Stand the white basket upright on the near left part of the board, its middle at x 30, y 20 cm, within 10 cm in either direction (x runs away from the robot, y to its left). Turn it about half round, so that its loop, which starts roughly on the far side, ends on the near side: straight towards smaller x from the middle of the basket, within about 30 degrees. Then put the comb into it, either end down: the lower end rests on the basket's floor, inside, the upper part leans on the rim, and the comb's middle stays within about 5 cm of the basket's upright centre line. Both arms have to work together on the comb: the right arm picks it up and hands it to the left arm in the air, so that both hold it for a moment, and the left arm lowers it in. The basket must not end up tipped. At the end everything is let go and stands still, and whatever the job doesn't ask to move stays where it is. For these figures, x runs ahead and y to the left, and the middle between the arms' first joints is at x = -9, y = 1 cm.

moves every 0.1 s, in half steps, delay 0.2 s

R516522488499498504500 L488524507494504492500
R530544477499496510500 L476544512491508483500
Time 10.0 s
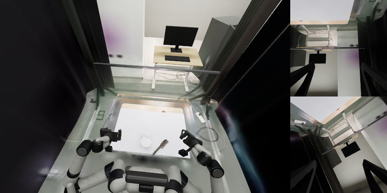C550 R579687328503558581419454536089e604719232 L452694337506562578400498509089e406712255

R542558471498496514500 L465554513490510476500
R528534481500498508500e470548495 L477528506496506484500
R527534485499498510500e474546503 L486528512496506486500
R526544483499496510500 L495540524493510481500
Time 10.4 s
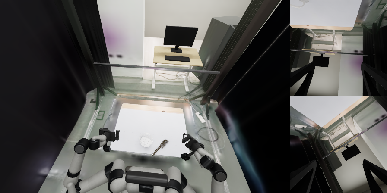C550 R584696324498560580420451535089e598725226 L448703339516567573401509514089e407717253

R535560479498496514500 L490554528490510478500
R525538487499498510500 L494526515496506486500
R523536494499496510500 L506524521498508487500
R519550499499492512500e482528505 L516538532496512484500
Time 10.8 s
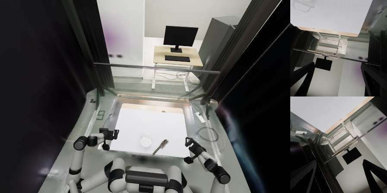C550 R590705321492562578423447534089e593733225 L446713343528569566404521519089e408723254

R527566500497494516500e479534508 L518554539495512482500
R521536498501496511500 L516526524500508487500
R517536507499496510500 L522520525498508491500e500504515
R509550519498492514500 L535530531497512491500e498500522
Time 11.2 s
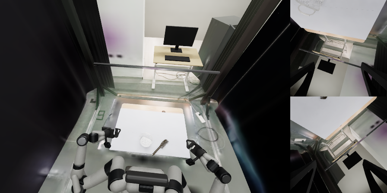C550 R593716321483563576426441532089e590737225 L448722349539569561408532523089e410727259

R508564523495490515500 L541546537495514490500
R509536513499494510500 L528522525500510492500
R502532521499494510500e498520527 L532514526502508494500
R494542534497492512500e502522536 L545524530499512496500e492488527
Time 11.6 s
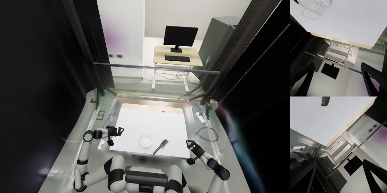C550 R595727324474564573429436531089e590740227 L454731354548569554412538528089e410729263

R494556540495492511500 L555534533497514495500e487482530
R500530527498496506500 L532518524499508498500
R493528531496496505500 L538516520500510500500
R484532541496494507500 L551520526499514502500
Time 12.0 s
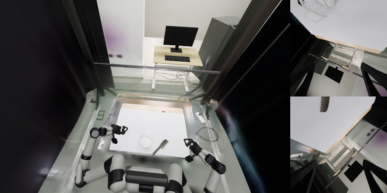C550 R594736330466565568432433530089e590743233 L462738359554569549416542533089e409728269

R478544548491492508500 L562528525499516504500
R490522535496496505500 L537508522501510502500
R485520535495498503500 L541508516501510504500e490464535
R479528544491496502500 L554518516500514508500e494458548
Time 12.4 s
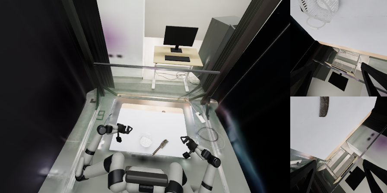C550 R590743336461566564433432530089e591745237 L470745363556571542418542539089e408726275

R468538551489494503500 L560524516499518512500
R483518537 L539502518502510507500
R478520533492500498500e517490520 L539496518504508507500
R469528541485500494500e522486525 L552512509499514512500
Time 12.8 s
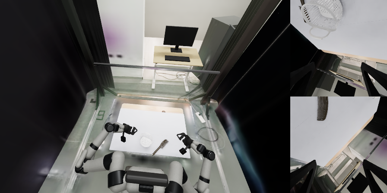C550 R585750345458570557433433533089e594745244 L482752363556576533420538547089e408720285

R453534545481496492500 L561518506497518516500
R476512531492498493500 L533498514503508511500
R477516522487502488500 L538500505502510513500
R466530523478506481500 L551516490496516522500
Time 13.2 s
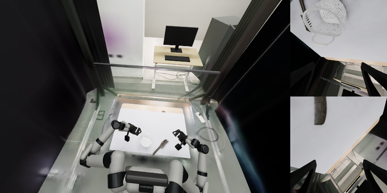C550 R578756352459576550431438539089e597743250 L491755363552582525422533554089e413719294

R463522518483502487500 L551508490495516517500
R476514512484504483500 L545496495499516518500
R474522505476508476500e536460527 L546508485496518528500
R462522493472508475500e542448527 L560510466493522529500e551440567
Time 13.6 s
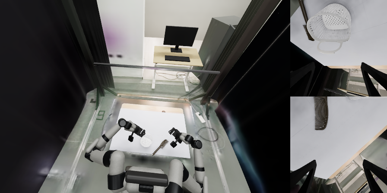C550 R572762356469586541427451548089e600740255 L499759361542589518424524560089e419716303

R478516489475510472500 L554500472495522530500
R492508493487506481500 L530490496501510517500
R490506491489504486500e528454517 L529490494502508515500
R496508486486510483500e534442518 L525502480496510520500
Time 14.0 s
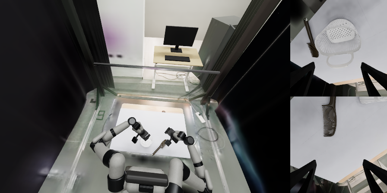C550 R567766354484595526425471559089e605734259 L507764353526596507429514569089e427707313

R489506482487506481500 L534500477496512520500
R495500494495504490500 L525490495502506509500
R497502495494504492500e518458516 L516494496500504508500
R498502493494504492500e522448519 L513500491497504510500e527466514
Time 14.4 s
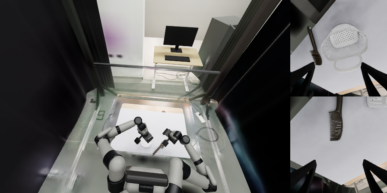C550 R564768351496599517425486565089e610726263 L512764349513599503433507574089e435700319

R500498494497502491500 L518498489499504510500e529466515
R500496500498504493500 L521490494501504504500
R495502494495502494500e510468515 L514494496500502506500
R495500496495502494500e511458518 L510500495500502506500
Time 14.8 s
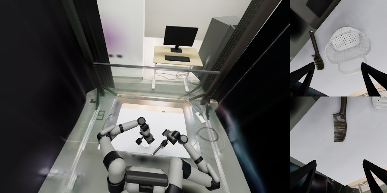C550 R564769349502599512427493568089e612719266 L514765346506600500436504576089e439695322

R503494503500504494500 L512498495500502506500
R503494505500504494500 L514496496500502506500
R497502497e505474512 L511498499
R496502499e505472510 L510496503
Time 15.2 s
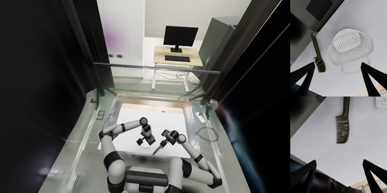C550 R563769348505600508428498569089e613715268 L515765344502600499437502578089e442693323

R507492511 L505498504e506488502
R503494509 L505498506e506488502
R500498506 L505496506
R500498506 L507496506
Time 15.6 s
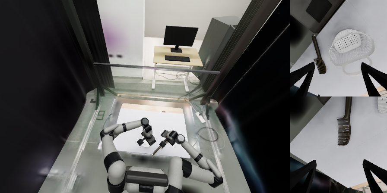C550 R563770346507600506428501569089e614712269 L515765343499600499438500578089e444691324

R501500504 L505496504
R501500502 L505496504
L503498503
hold
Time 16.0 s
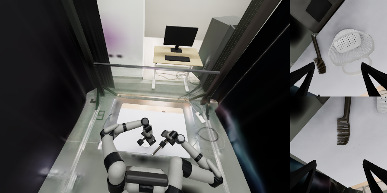C550 R562770347507600507428500569089e614712269 L516765344499600499438500578089e444691324

hold
hold
L515514492500514500460
L528528481498530499460
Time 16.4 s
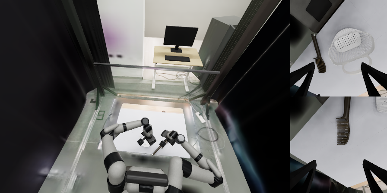C550 R562770347507600507428500569089e614712269 L516765344500600500437500578089e445691324

L531552474496530499471
L521566477496520499491
L509564484496512501500
L504538487496508501500
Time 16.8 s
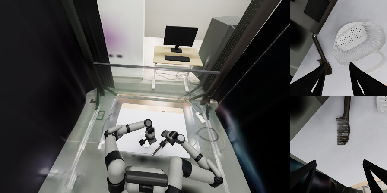C550 R563770347507600507428500569089e614712269 L520769343500600501449499586045e449697326

L503528488
L501528496e502508499
L498534493e502506499
L498528493
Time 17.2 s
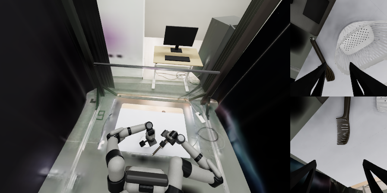C550 R563770347507600507428500569089e614712269 L522779342500600500453500588045e451707325

L501520496
L502518494
L500516494e504494501
L501514496e503486503
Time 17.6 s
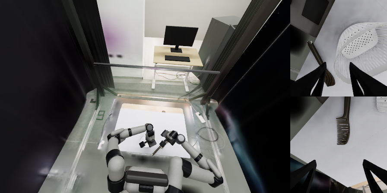C550 R563770347507600507428500569089e614712269 L521784341500600500453500589045e452709324

L499512498
L498512499
L499512496
L500508494498500499460e503488503
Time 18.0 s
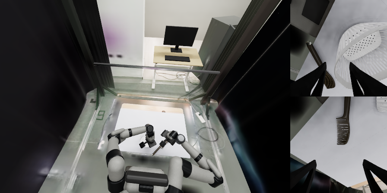C550 R563770347507600507428500569089e614712269 L522787341500600500453500588045e453708325

L500504494500502500460e503484503
L496500499501502502471
L498500501499500502491
L497502497
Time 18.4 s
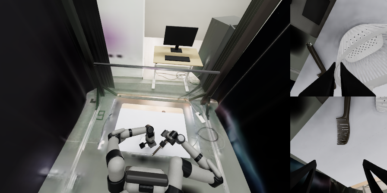C550 R563770347507600507428500569089e614712269 L522788341500600499454501589007e453707325

L499500496
L499500498
hold
hold
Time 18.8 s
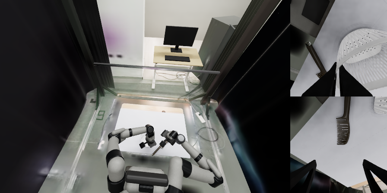C550 R563770347507600507428500569089e614712269 L522788341500600499453501588005e453706325

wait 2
L499490498
L499478498
Re506470508 L473468515502484501496
Re505460512 L448464526504468499496
R505496504 L450480527503474503496
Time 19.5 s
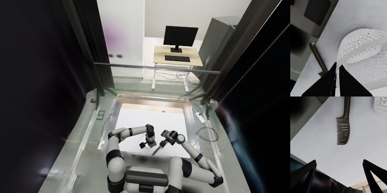C550 R562770347506600507428500569089e614711270 L522785340500600497452503588005e452704325

R503496505 L444492527503476503496
R499504496e502466509 L445492525502470501496
R497504495e503458511 L443496523501474502496
R505494504 L440496528501472502496
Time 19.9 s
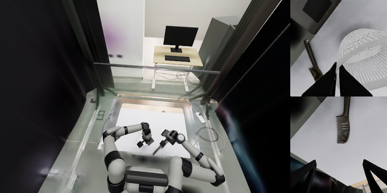C550 R563770347507600507428500569089e615707271 L514781344501600498437502577005e445697324

R504494507 L445494525501468498496
R497504495 L449496524502474501496
R497506495e500464508 L441498529503474503496
Re499460510 L443494529502468501496
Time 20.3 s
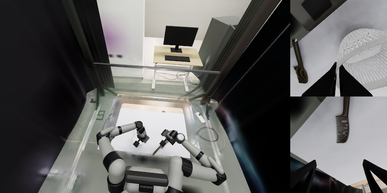C550 R563769348507599508428499569089e615703272 L504781347501600498424503565005e438694320

R507492506 L448494526502474501496
R502492507 L443496529504472501496e465498477
R496506493 L441496530502466501496e462500474
R497508491e498472508 L448500522502474501496
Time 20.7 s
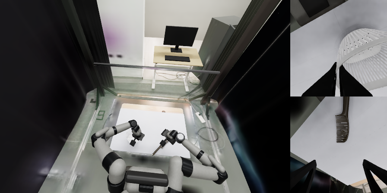C550 R563769348507599508428499570089e615699273 L492781352500600498413501549005e431691316

Re498468508 L442504518499474502496
R506492508 L440500528500466500496
R502494507 L451496525502472501496
R498506493 L440498528501472502496
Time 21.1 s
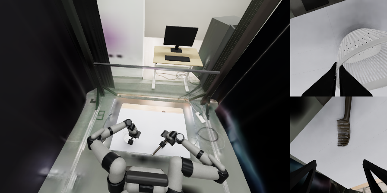C550 R562771346506600506428500569089e615696274 L485781355501600499406501535005e426691313

R498506493 L437498529500466500496
Re496476507 L448498526502472501496e478502481
Re495472509 L438498525503472503496e475504478
R502494507 L435504522500466500496
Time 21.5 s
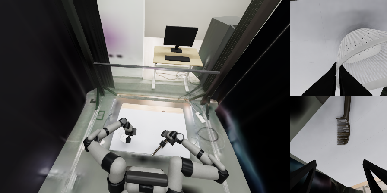C550 R563770347507600507428500569089e615696274 L475781359502600498401502515005e423689310

R500496506 L449502516500474500496
R497504495 L443500523501474502496
R498506493 L438498527502466501496
L445498525502472501496
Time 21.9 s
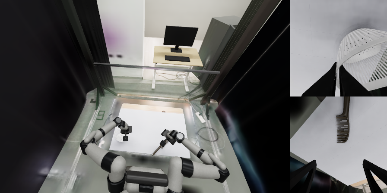C550 R563769348507599508428500569089e614692275 L464781364501600499400501494005e419689306

Re496478507 L467498511499458502496
Re494478507 L493498502500440500496
R481498492503500497460 L499500496499432502496e479500473
R461504482506502495460 L491498495499432502496e479504473
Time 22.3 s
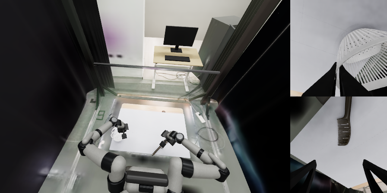C550 R563771346507600506428500570089e614691275 L456781368501600500404501472005e417688304

R441520460501500498465 L490500497500430500496
R445528454499500498485 L491502495498430501496
R451526461501500496500e489514516 L493500494498430501496
R447528459501498496500e486512521 L498498493498432499496
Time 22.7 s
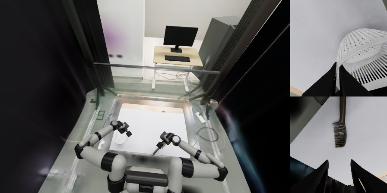C550 R557771344510599511430499571041e613693276 L456781368501600501434502425005e414688300

R453528469504498495500 L498500493498432499496
R459528477506500495500 L499500498500432500496e498528501
R462542468 L504500499502432501496e500538506
R463552464497498497500e479522527 L511502497501434498496
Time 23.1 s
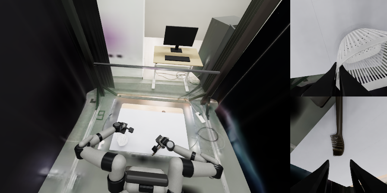C550 R548776339513598515431498572040e611698279 L455781367499600500479500402005e414689300

R476556476e479514529 L509504497499436498496
R489548488 L510498503501444496496
R496530501 L510496503502460499496
R497520489 L508500500502454499496
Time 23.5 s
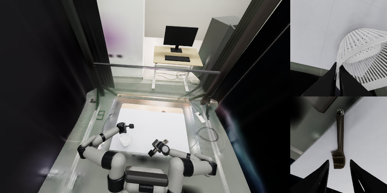C550 R542786334514598513431500572040e607704283 L455781367499600499526500404005e415697302

R498514485 L506500500501440498496
R501508490 L509514498501448498496
R503508490e494480513 L512530493499464498496
R503508490e494478515 L511530491498478499496
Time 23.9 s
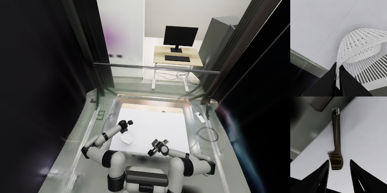C550 R541788335514598514431499572040e606706284 L455780369499600501560502420005e417705304

R504504495 L506520495498486499496
L499510504500490500496
R501504496 L492508506502492501496
R501502496 L497510503502494501496
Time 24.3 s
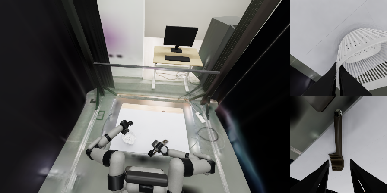C550 R541789334514598514430500572040e606704285 L458785366500600499570499429005e420714304

R499502496 L498514501500492500496
Re495486511 L498514499499492502496
Re495486511 L498508501
hold
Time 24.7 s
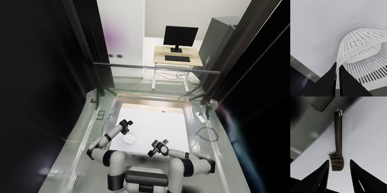C550 R541789334514598514430500571040e606704285 L457787367500600500573500432005e421716304

hold
hold
hold
hold
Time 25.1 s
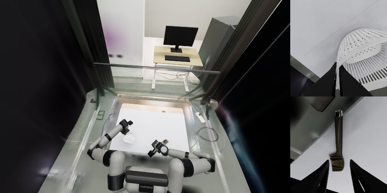C550 R541789334514598514430500571040e605702286 L457788368500600501574501433005e421717305

hold
R501502496
hold
hold
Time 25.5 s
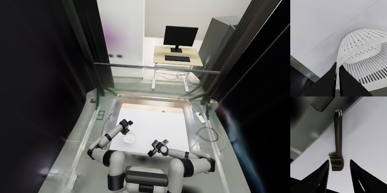C550 R541789334514598514430500571040e605702286 L457788368499600501575501433005e422717305

hold
R501516498 L498500501500500500540
R502532499501500498500 L498500499500500500540
R502540499 L500496500501500498532
R498540499 L502494501501500498511
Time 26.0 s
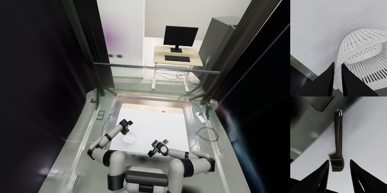C550 R541791334515598514430500572040e605703287 L457788368499600500575501434024e422717305

R499534502 L502464501
R499528502 L502442501e486444512
R501522504 L493432510
R498512506 L489456509
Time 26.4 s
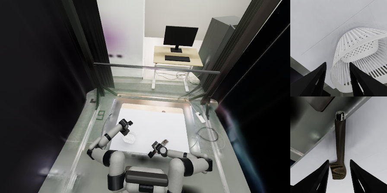C550 R542798333515598514431501572040e604707287 L458786366501600499575499434044e421715305

R498510506 L496470501499508502500
R496510505 L499472496500512500500
R499512504 L498464506502512499500
R497508503 L494468507502510501500e496428505
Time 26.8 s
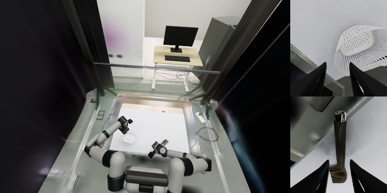C550 R543801334515598514431501572040e603708287 L457778367499600499574500433044e419707307

R497506503 L504478499501510498500e503434505
R498506506 L497474510504506499500
R499506504 L492474512504504501500
R499506504 L499484502500506500500
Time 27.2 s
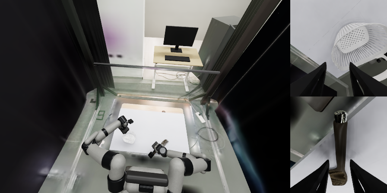C550 R543803334516598514431501572040e603709288 L458774366500600499568499427044e419695307

R497504503 L501488498498506499500
R497504503 L501488498e504462499
R497502503502498501460 L499488502e502468499
R497500503502498501460 L498490506
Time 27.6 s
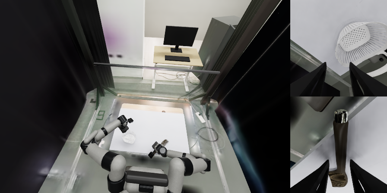C550 R543804334516598514431501572040e603710288 L457771367499600499566500425044e419691307

R498500501500498500475 L500494506
R499500502500500500485 L503496505
R499500502500500500485 L501496504
R500500500500500500485
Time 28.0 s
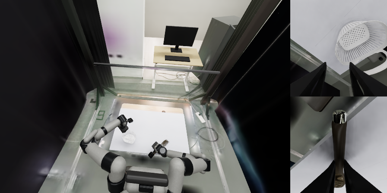C550 R543804335515598514431500572015e603710288 L457770367499600499566500425044e419688308

hold
hold
hold
hold
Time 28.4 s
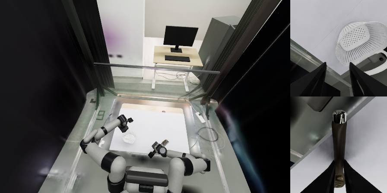C550 R543804335515598514431500572015e603710288 L457770367499600500566500425044e419687307

R497470503 L508482502504508493500
R495440509 L517466505510514486500
R490422518491508510490 L519454506511518484500
R491426524482518520490 L522456504509518484500
R490432528479520523490 L522458504509516484500
R484436525476520524490 L522458502509516484500
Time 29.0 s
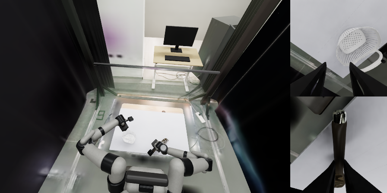C550 R540796336512599512432499573015e604706288 L459764369507600506560500420044e417683304

R480440525477520527490 L522458502508518481500
R476440531479520527490 L524456505508518481500
R474446530479520527490 L521456506507516483500
R475448534479520527490 L525454507507516483500
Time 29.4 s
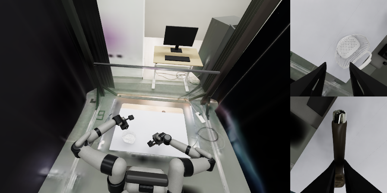C550 R536780344491599495445499584015e606703289 L464755371523597510548498413044e414677299

R467450534479518529490 L525456505506516481500
R465452533480520532490 L526456504506518481500
R463454535482520532490 L526458504506518481500
R462454537484520533490 L528458504506516481500
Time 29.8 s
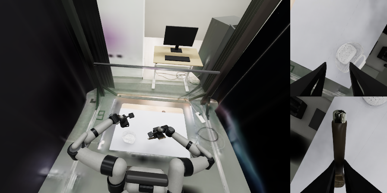C550 R531769352470594485458501591015e605703292 L469746372536593512538497408044e413674295

R458456537484520533490 L528458504504516480500
R456456537484520533490 L529458502501516482500
R454458536486520533490 L528460504501516482500
R451458540488522534490 L525462505500516479500
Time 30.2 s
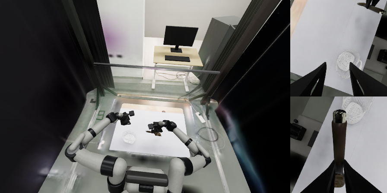C550 R524759361446582482470502595015e602708295 L474737374549586510526497403044e412672293

R447462538490522535490 L527462506500516479500e496516507
R445464538492522535490 L528464504498516479500e497520510
R445470532493520531490 L531470501497516480500
R451478523494516527490 L527478500496514484500
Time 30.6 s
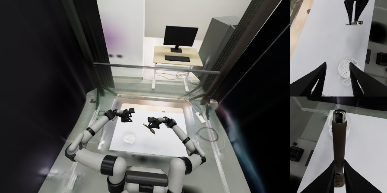C550 R514750369426566485484503599015e598714298 L479728376561579506514497401044e411673294

R459482517493512523490e474542503 L527478502498512485500
R478492510496508513490 L519486499498506491500
R477496506497506510490 L515492498498504493500
R476496503497508510490 L515490498498506493500
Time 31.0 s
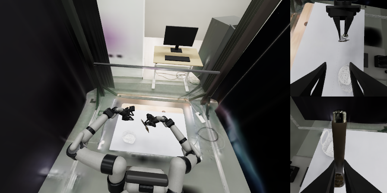C550 R506745374415552491493504600015e593722299 L483723376569573500505495400044e411675296

R474492505499508512490 L516488501498506491500
R480494503499506510490 L515490500498506491500
R483492501498504508490 L513492500498506493500
R483490501498502508490 L513492500497504495500
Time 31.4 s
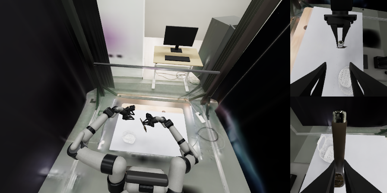C550 R503745375411546495498505600015e591725299 L484721377571570498502495400044e412675296

R484490504500504508490 L513492500497504495500
R485494502500504508490 L513492498498504493500
R487496500498504506490 L513492500500504494500
R490494499 L509496498
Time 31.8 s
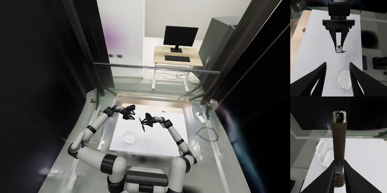C550 R500744376409542497500506600015e589728299 L485720377573568496500494400044e412676297

R494492500 L506498500
R496494499 L506498500
R496496499 L507498498
R496496499 L507500498
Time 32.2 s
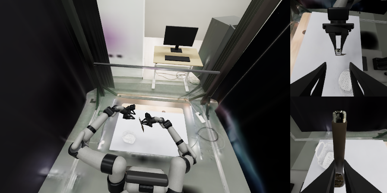C550 R499744376409540498501506600015e588729298 L486719377574567495499494400044e412676298

R496496499 L505500497
R498496499 L505500497
hold
hold
hold
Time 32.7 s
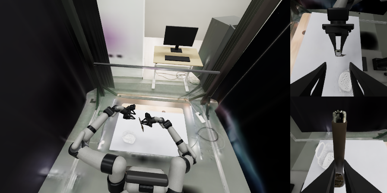C550 R498744376408540498501506600015e588729298 L486720377574567495498494400044e412677298

L520514497
L532526497498498499500
L534532500
L520524496
L515518498
L515520500
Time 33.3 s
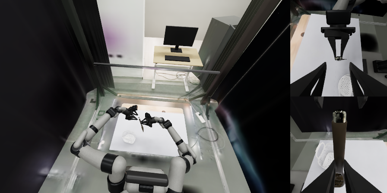C550 R498744376408540498501506600015e588729298 L491722377575565494498493400044e413679300

L517522499
L513520498
L509518498
L509516498
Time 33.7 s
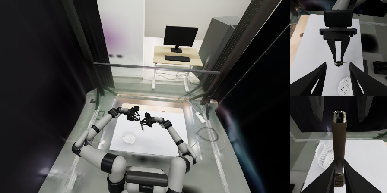C550 R498744376408540498501506600015e588729298 L494724377576565494498493400044e414680301

L509518498
L509518498
L507516498
L502512499499498504460
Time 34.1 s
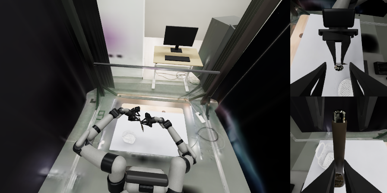C550 R498744376408540498501506600015e588729298 L496726376576565494498493400044e414682302

L500508500499498504460
L498508499501498502471
L498508501501498502485
L498506501501498502486
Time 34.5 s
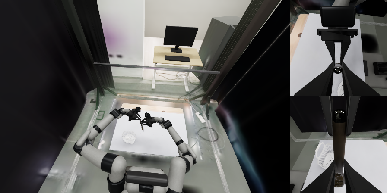C550 R498744376408540498501506600016e588729298 L497727376575566494499493400016e415682303

L498506499499498502486
L498506499
L498504501
L498504499
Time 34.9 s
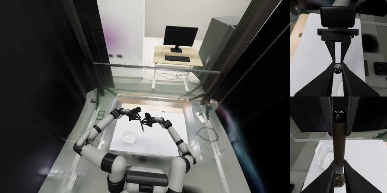C550 R499744376408540499501506600016e588729298 L497728376575566495499493400016e415682303

L498504499
L498504499
hold
R500500500500500500530
R500500500500500500530
R500500500500500500525
R502502501500500500506 L501490502
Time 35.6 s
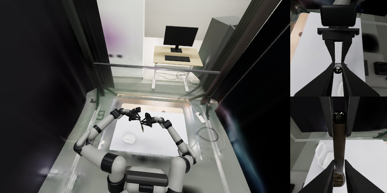C550 R498744376408540499501506600029e588729298 L497729376574567495500492400016e415682303

L501490502
L501492502
L501494502
R529490500 L501496502
R556478500
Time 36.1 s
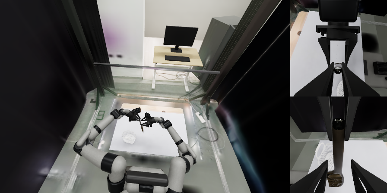C550 R498744376408540499501506600044e589728298 L497729376574567495500492400016e415682303

R564476502
R563484498 L504498495501502511490
R565486492 L507500490502502521490
R566488497 L510500486503504524490
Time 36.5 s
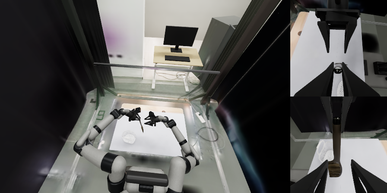C550 R508739377408540499502506600044e593726296 L497729376574567495500492400016e415682303

R568496495 L516504482501504523490
R569498491 L511508484500502527490
R569500493e520498475 L511506484501504525490
R567502493e518500476 L513504483501504523490
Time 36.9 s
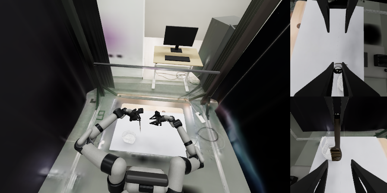C550 R519736376408539499501505600044e598723293 L497729375564577496501494400016e417679304

R567504491 L511508483499504525490
R567502493 L511508483499504525490
R571504494 L513508485501504523490
R573506492 L509510484501502525490
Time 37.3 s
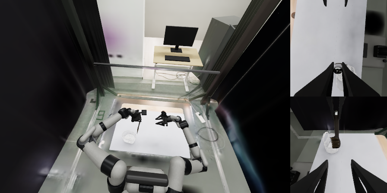C550 R534734375408539499501505600044e603722288 L499730372547588496501495400016e421675307

R569506493 L510512482499504525490
R539506495 L512512481500504527490
R512506495e512480495 L510516482502504534490e542490527
R501504498e509478498 L510524480501504538490e550488529
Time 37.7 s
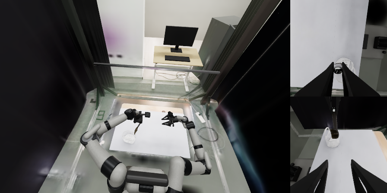C550 R547734374408540499501505600044e606719285 L500732370531595496500496400016e427672311

R506504502 L512528481502504536490
R507498506 L511536478500504535490
R503500503 L504540487502502536490
L500556485500502534490
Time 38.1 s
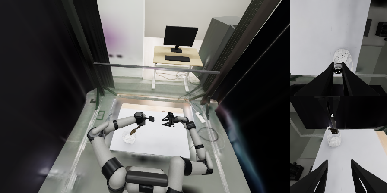C550 R547735373408540497500506600044e607717284 L502738366506600497498497400016e436670316

Re506482500 L498566487502502530490
Re506480500 L495556490500500521490
L490556497501500511490
L484564504502500507490
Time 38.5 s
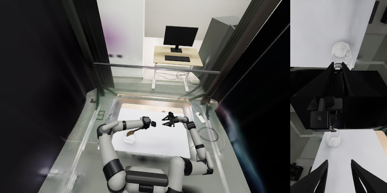C550 R547735374408540498500506600044e607716284 L501748363484599497498497400016e446670320

L477574499500498506490
L485550495
L490536499
Re506484500 L489534503
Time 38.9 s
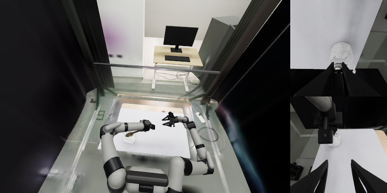C550 R547735374408540498500506600044e608715284 L499759363480598498498497400016e448676323

Re506484500 L487538502
L487534500
L489526501
L491522502
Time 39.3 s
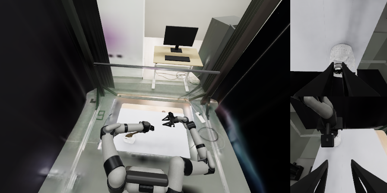C550 R547735373408540498500506600044e608713284 L497765363480598498498497400016e447680323

L491520502e504500501
L491520502e504498501
L496516499
L499512502
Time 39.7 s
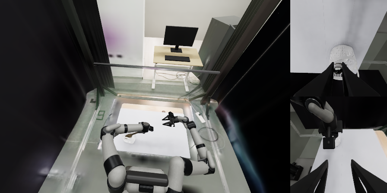C550 R547735374408540498500506600044e608713284 L496769363480598498499498400016e447682323

Re504486499 L498514499
Re504486501 L496512499
L498510499
L498506499
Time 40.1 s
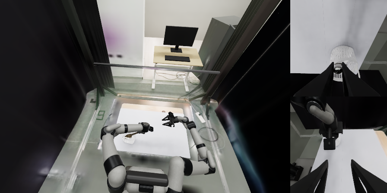C550 R547735373408539498500506600044e609712284 L496770363480598498499498400016e447682323

L498506499
L498506499
L498506499
L498504499
hold
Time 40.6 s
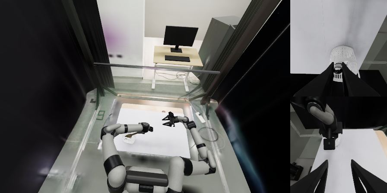C550 R547735374408540498500506600044e609711284 L496771363480598498499498400016e447682323

hold
hold
hold
L500502500500500500531
L500502500500500500531
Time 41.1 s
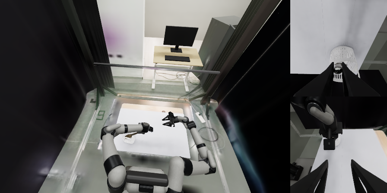C550 R547735374408540498500506600044e609711284 L496771363480598498499498400016e447683323

L500502500500500500525
L502498501500500500506
hold
hold
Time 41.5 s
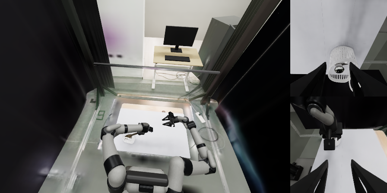C550 R547735374408540498500506600044e609711284 L495772363479598498498498400045e447682323

hold
L496462501
L492424500
L483400501
L479400500
L473404498
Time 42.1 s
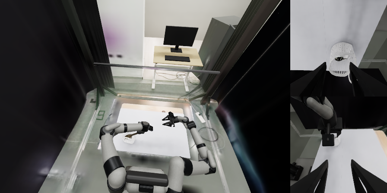C550 R547735374408540498500506600044e609711284 L494763363479598498498498400045e446676322

L475404499
L485440500
L494476498
L500500492
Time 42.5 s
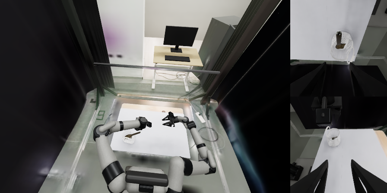C550 R547735374408540498500506600044e609711284 L490747363479598498498498400045e443664316

L501504490
L501504490
L501502490
L500502492
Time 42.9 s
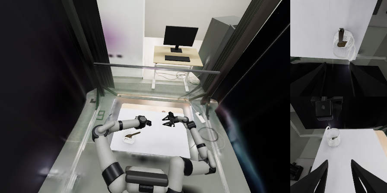C550 R547735374408540498500506600044e609711284 L490743364479598500499500400045e442662315

L499502496
hold
hold
hold
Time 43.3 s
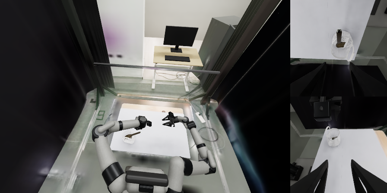C550 R547735374408540498500506600044e609711284 L490744363479598499498498400045e442662315

hold
hold
hold
hold
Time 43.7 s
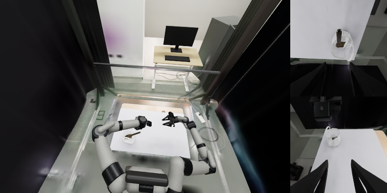C550 R547735374408540498500506600044e609711284 L490744363479598499498498400045e442662315

hold
hold
hold
hold
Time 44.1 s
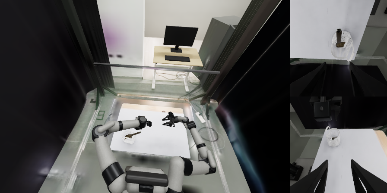C550 R547735374408540498500506600044e609711284 L490744363479598499498498400045e442662315

hold
hold
hold
hold
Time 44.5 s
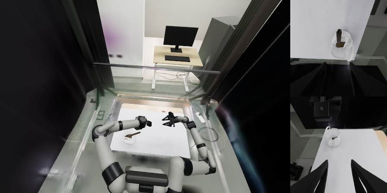C550 R547735374408540498500506600044e609711284 L490744363479598499498498400045e442662315

done
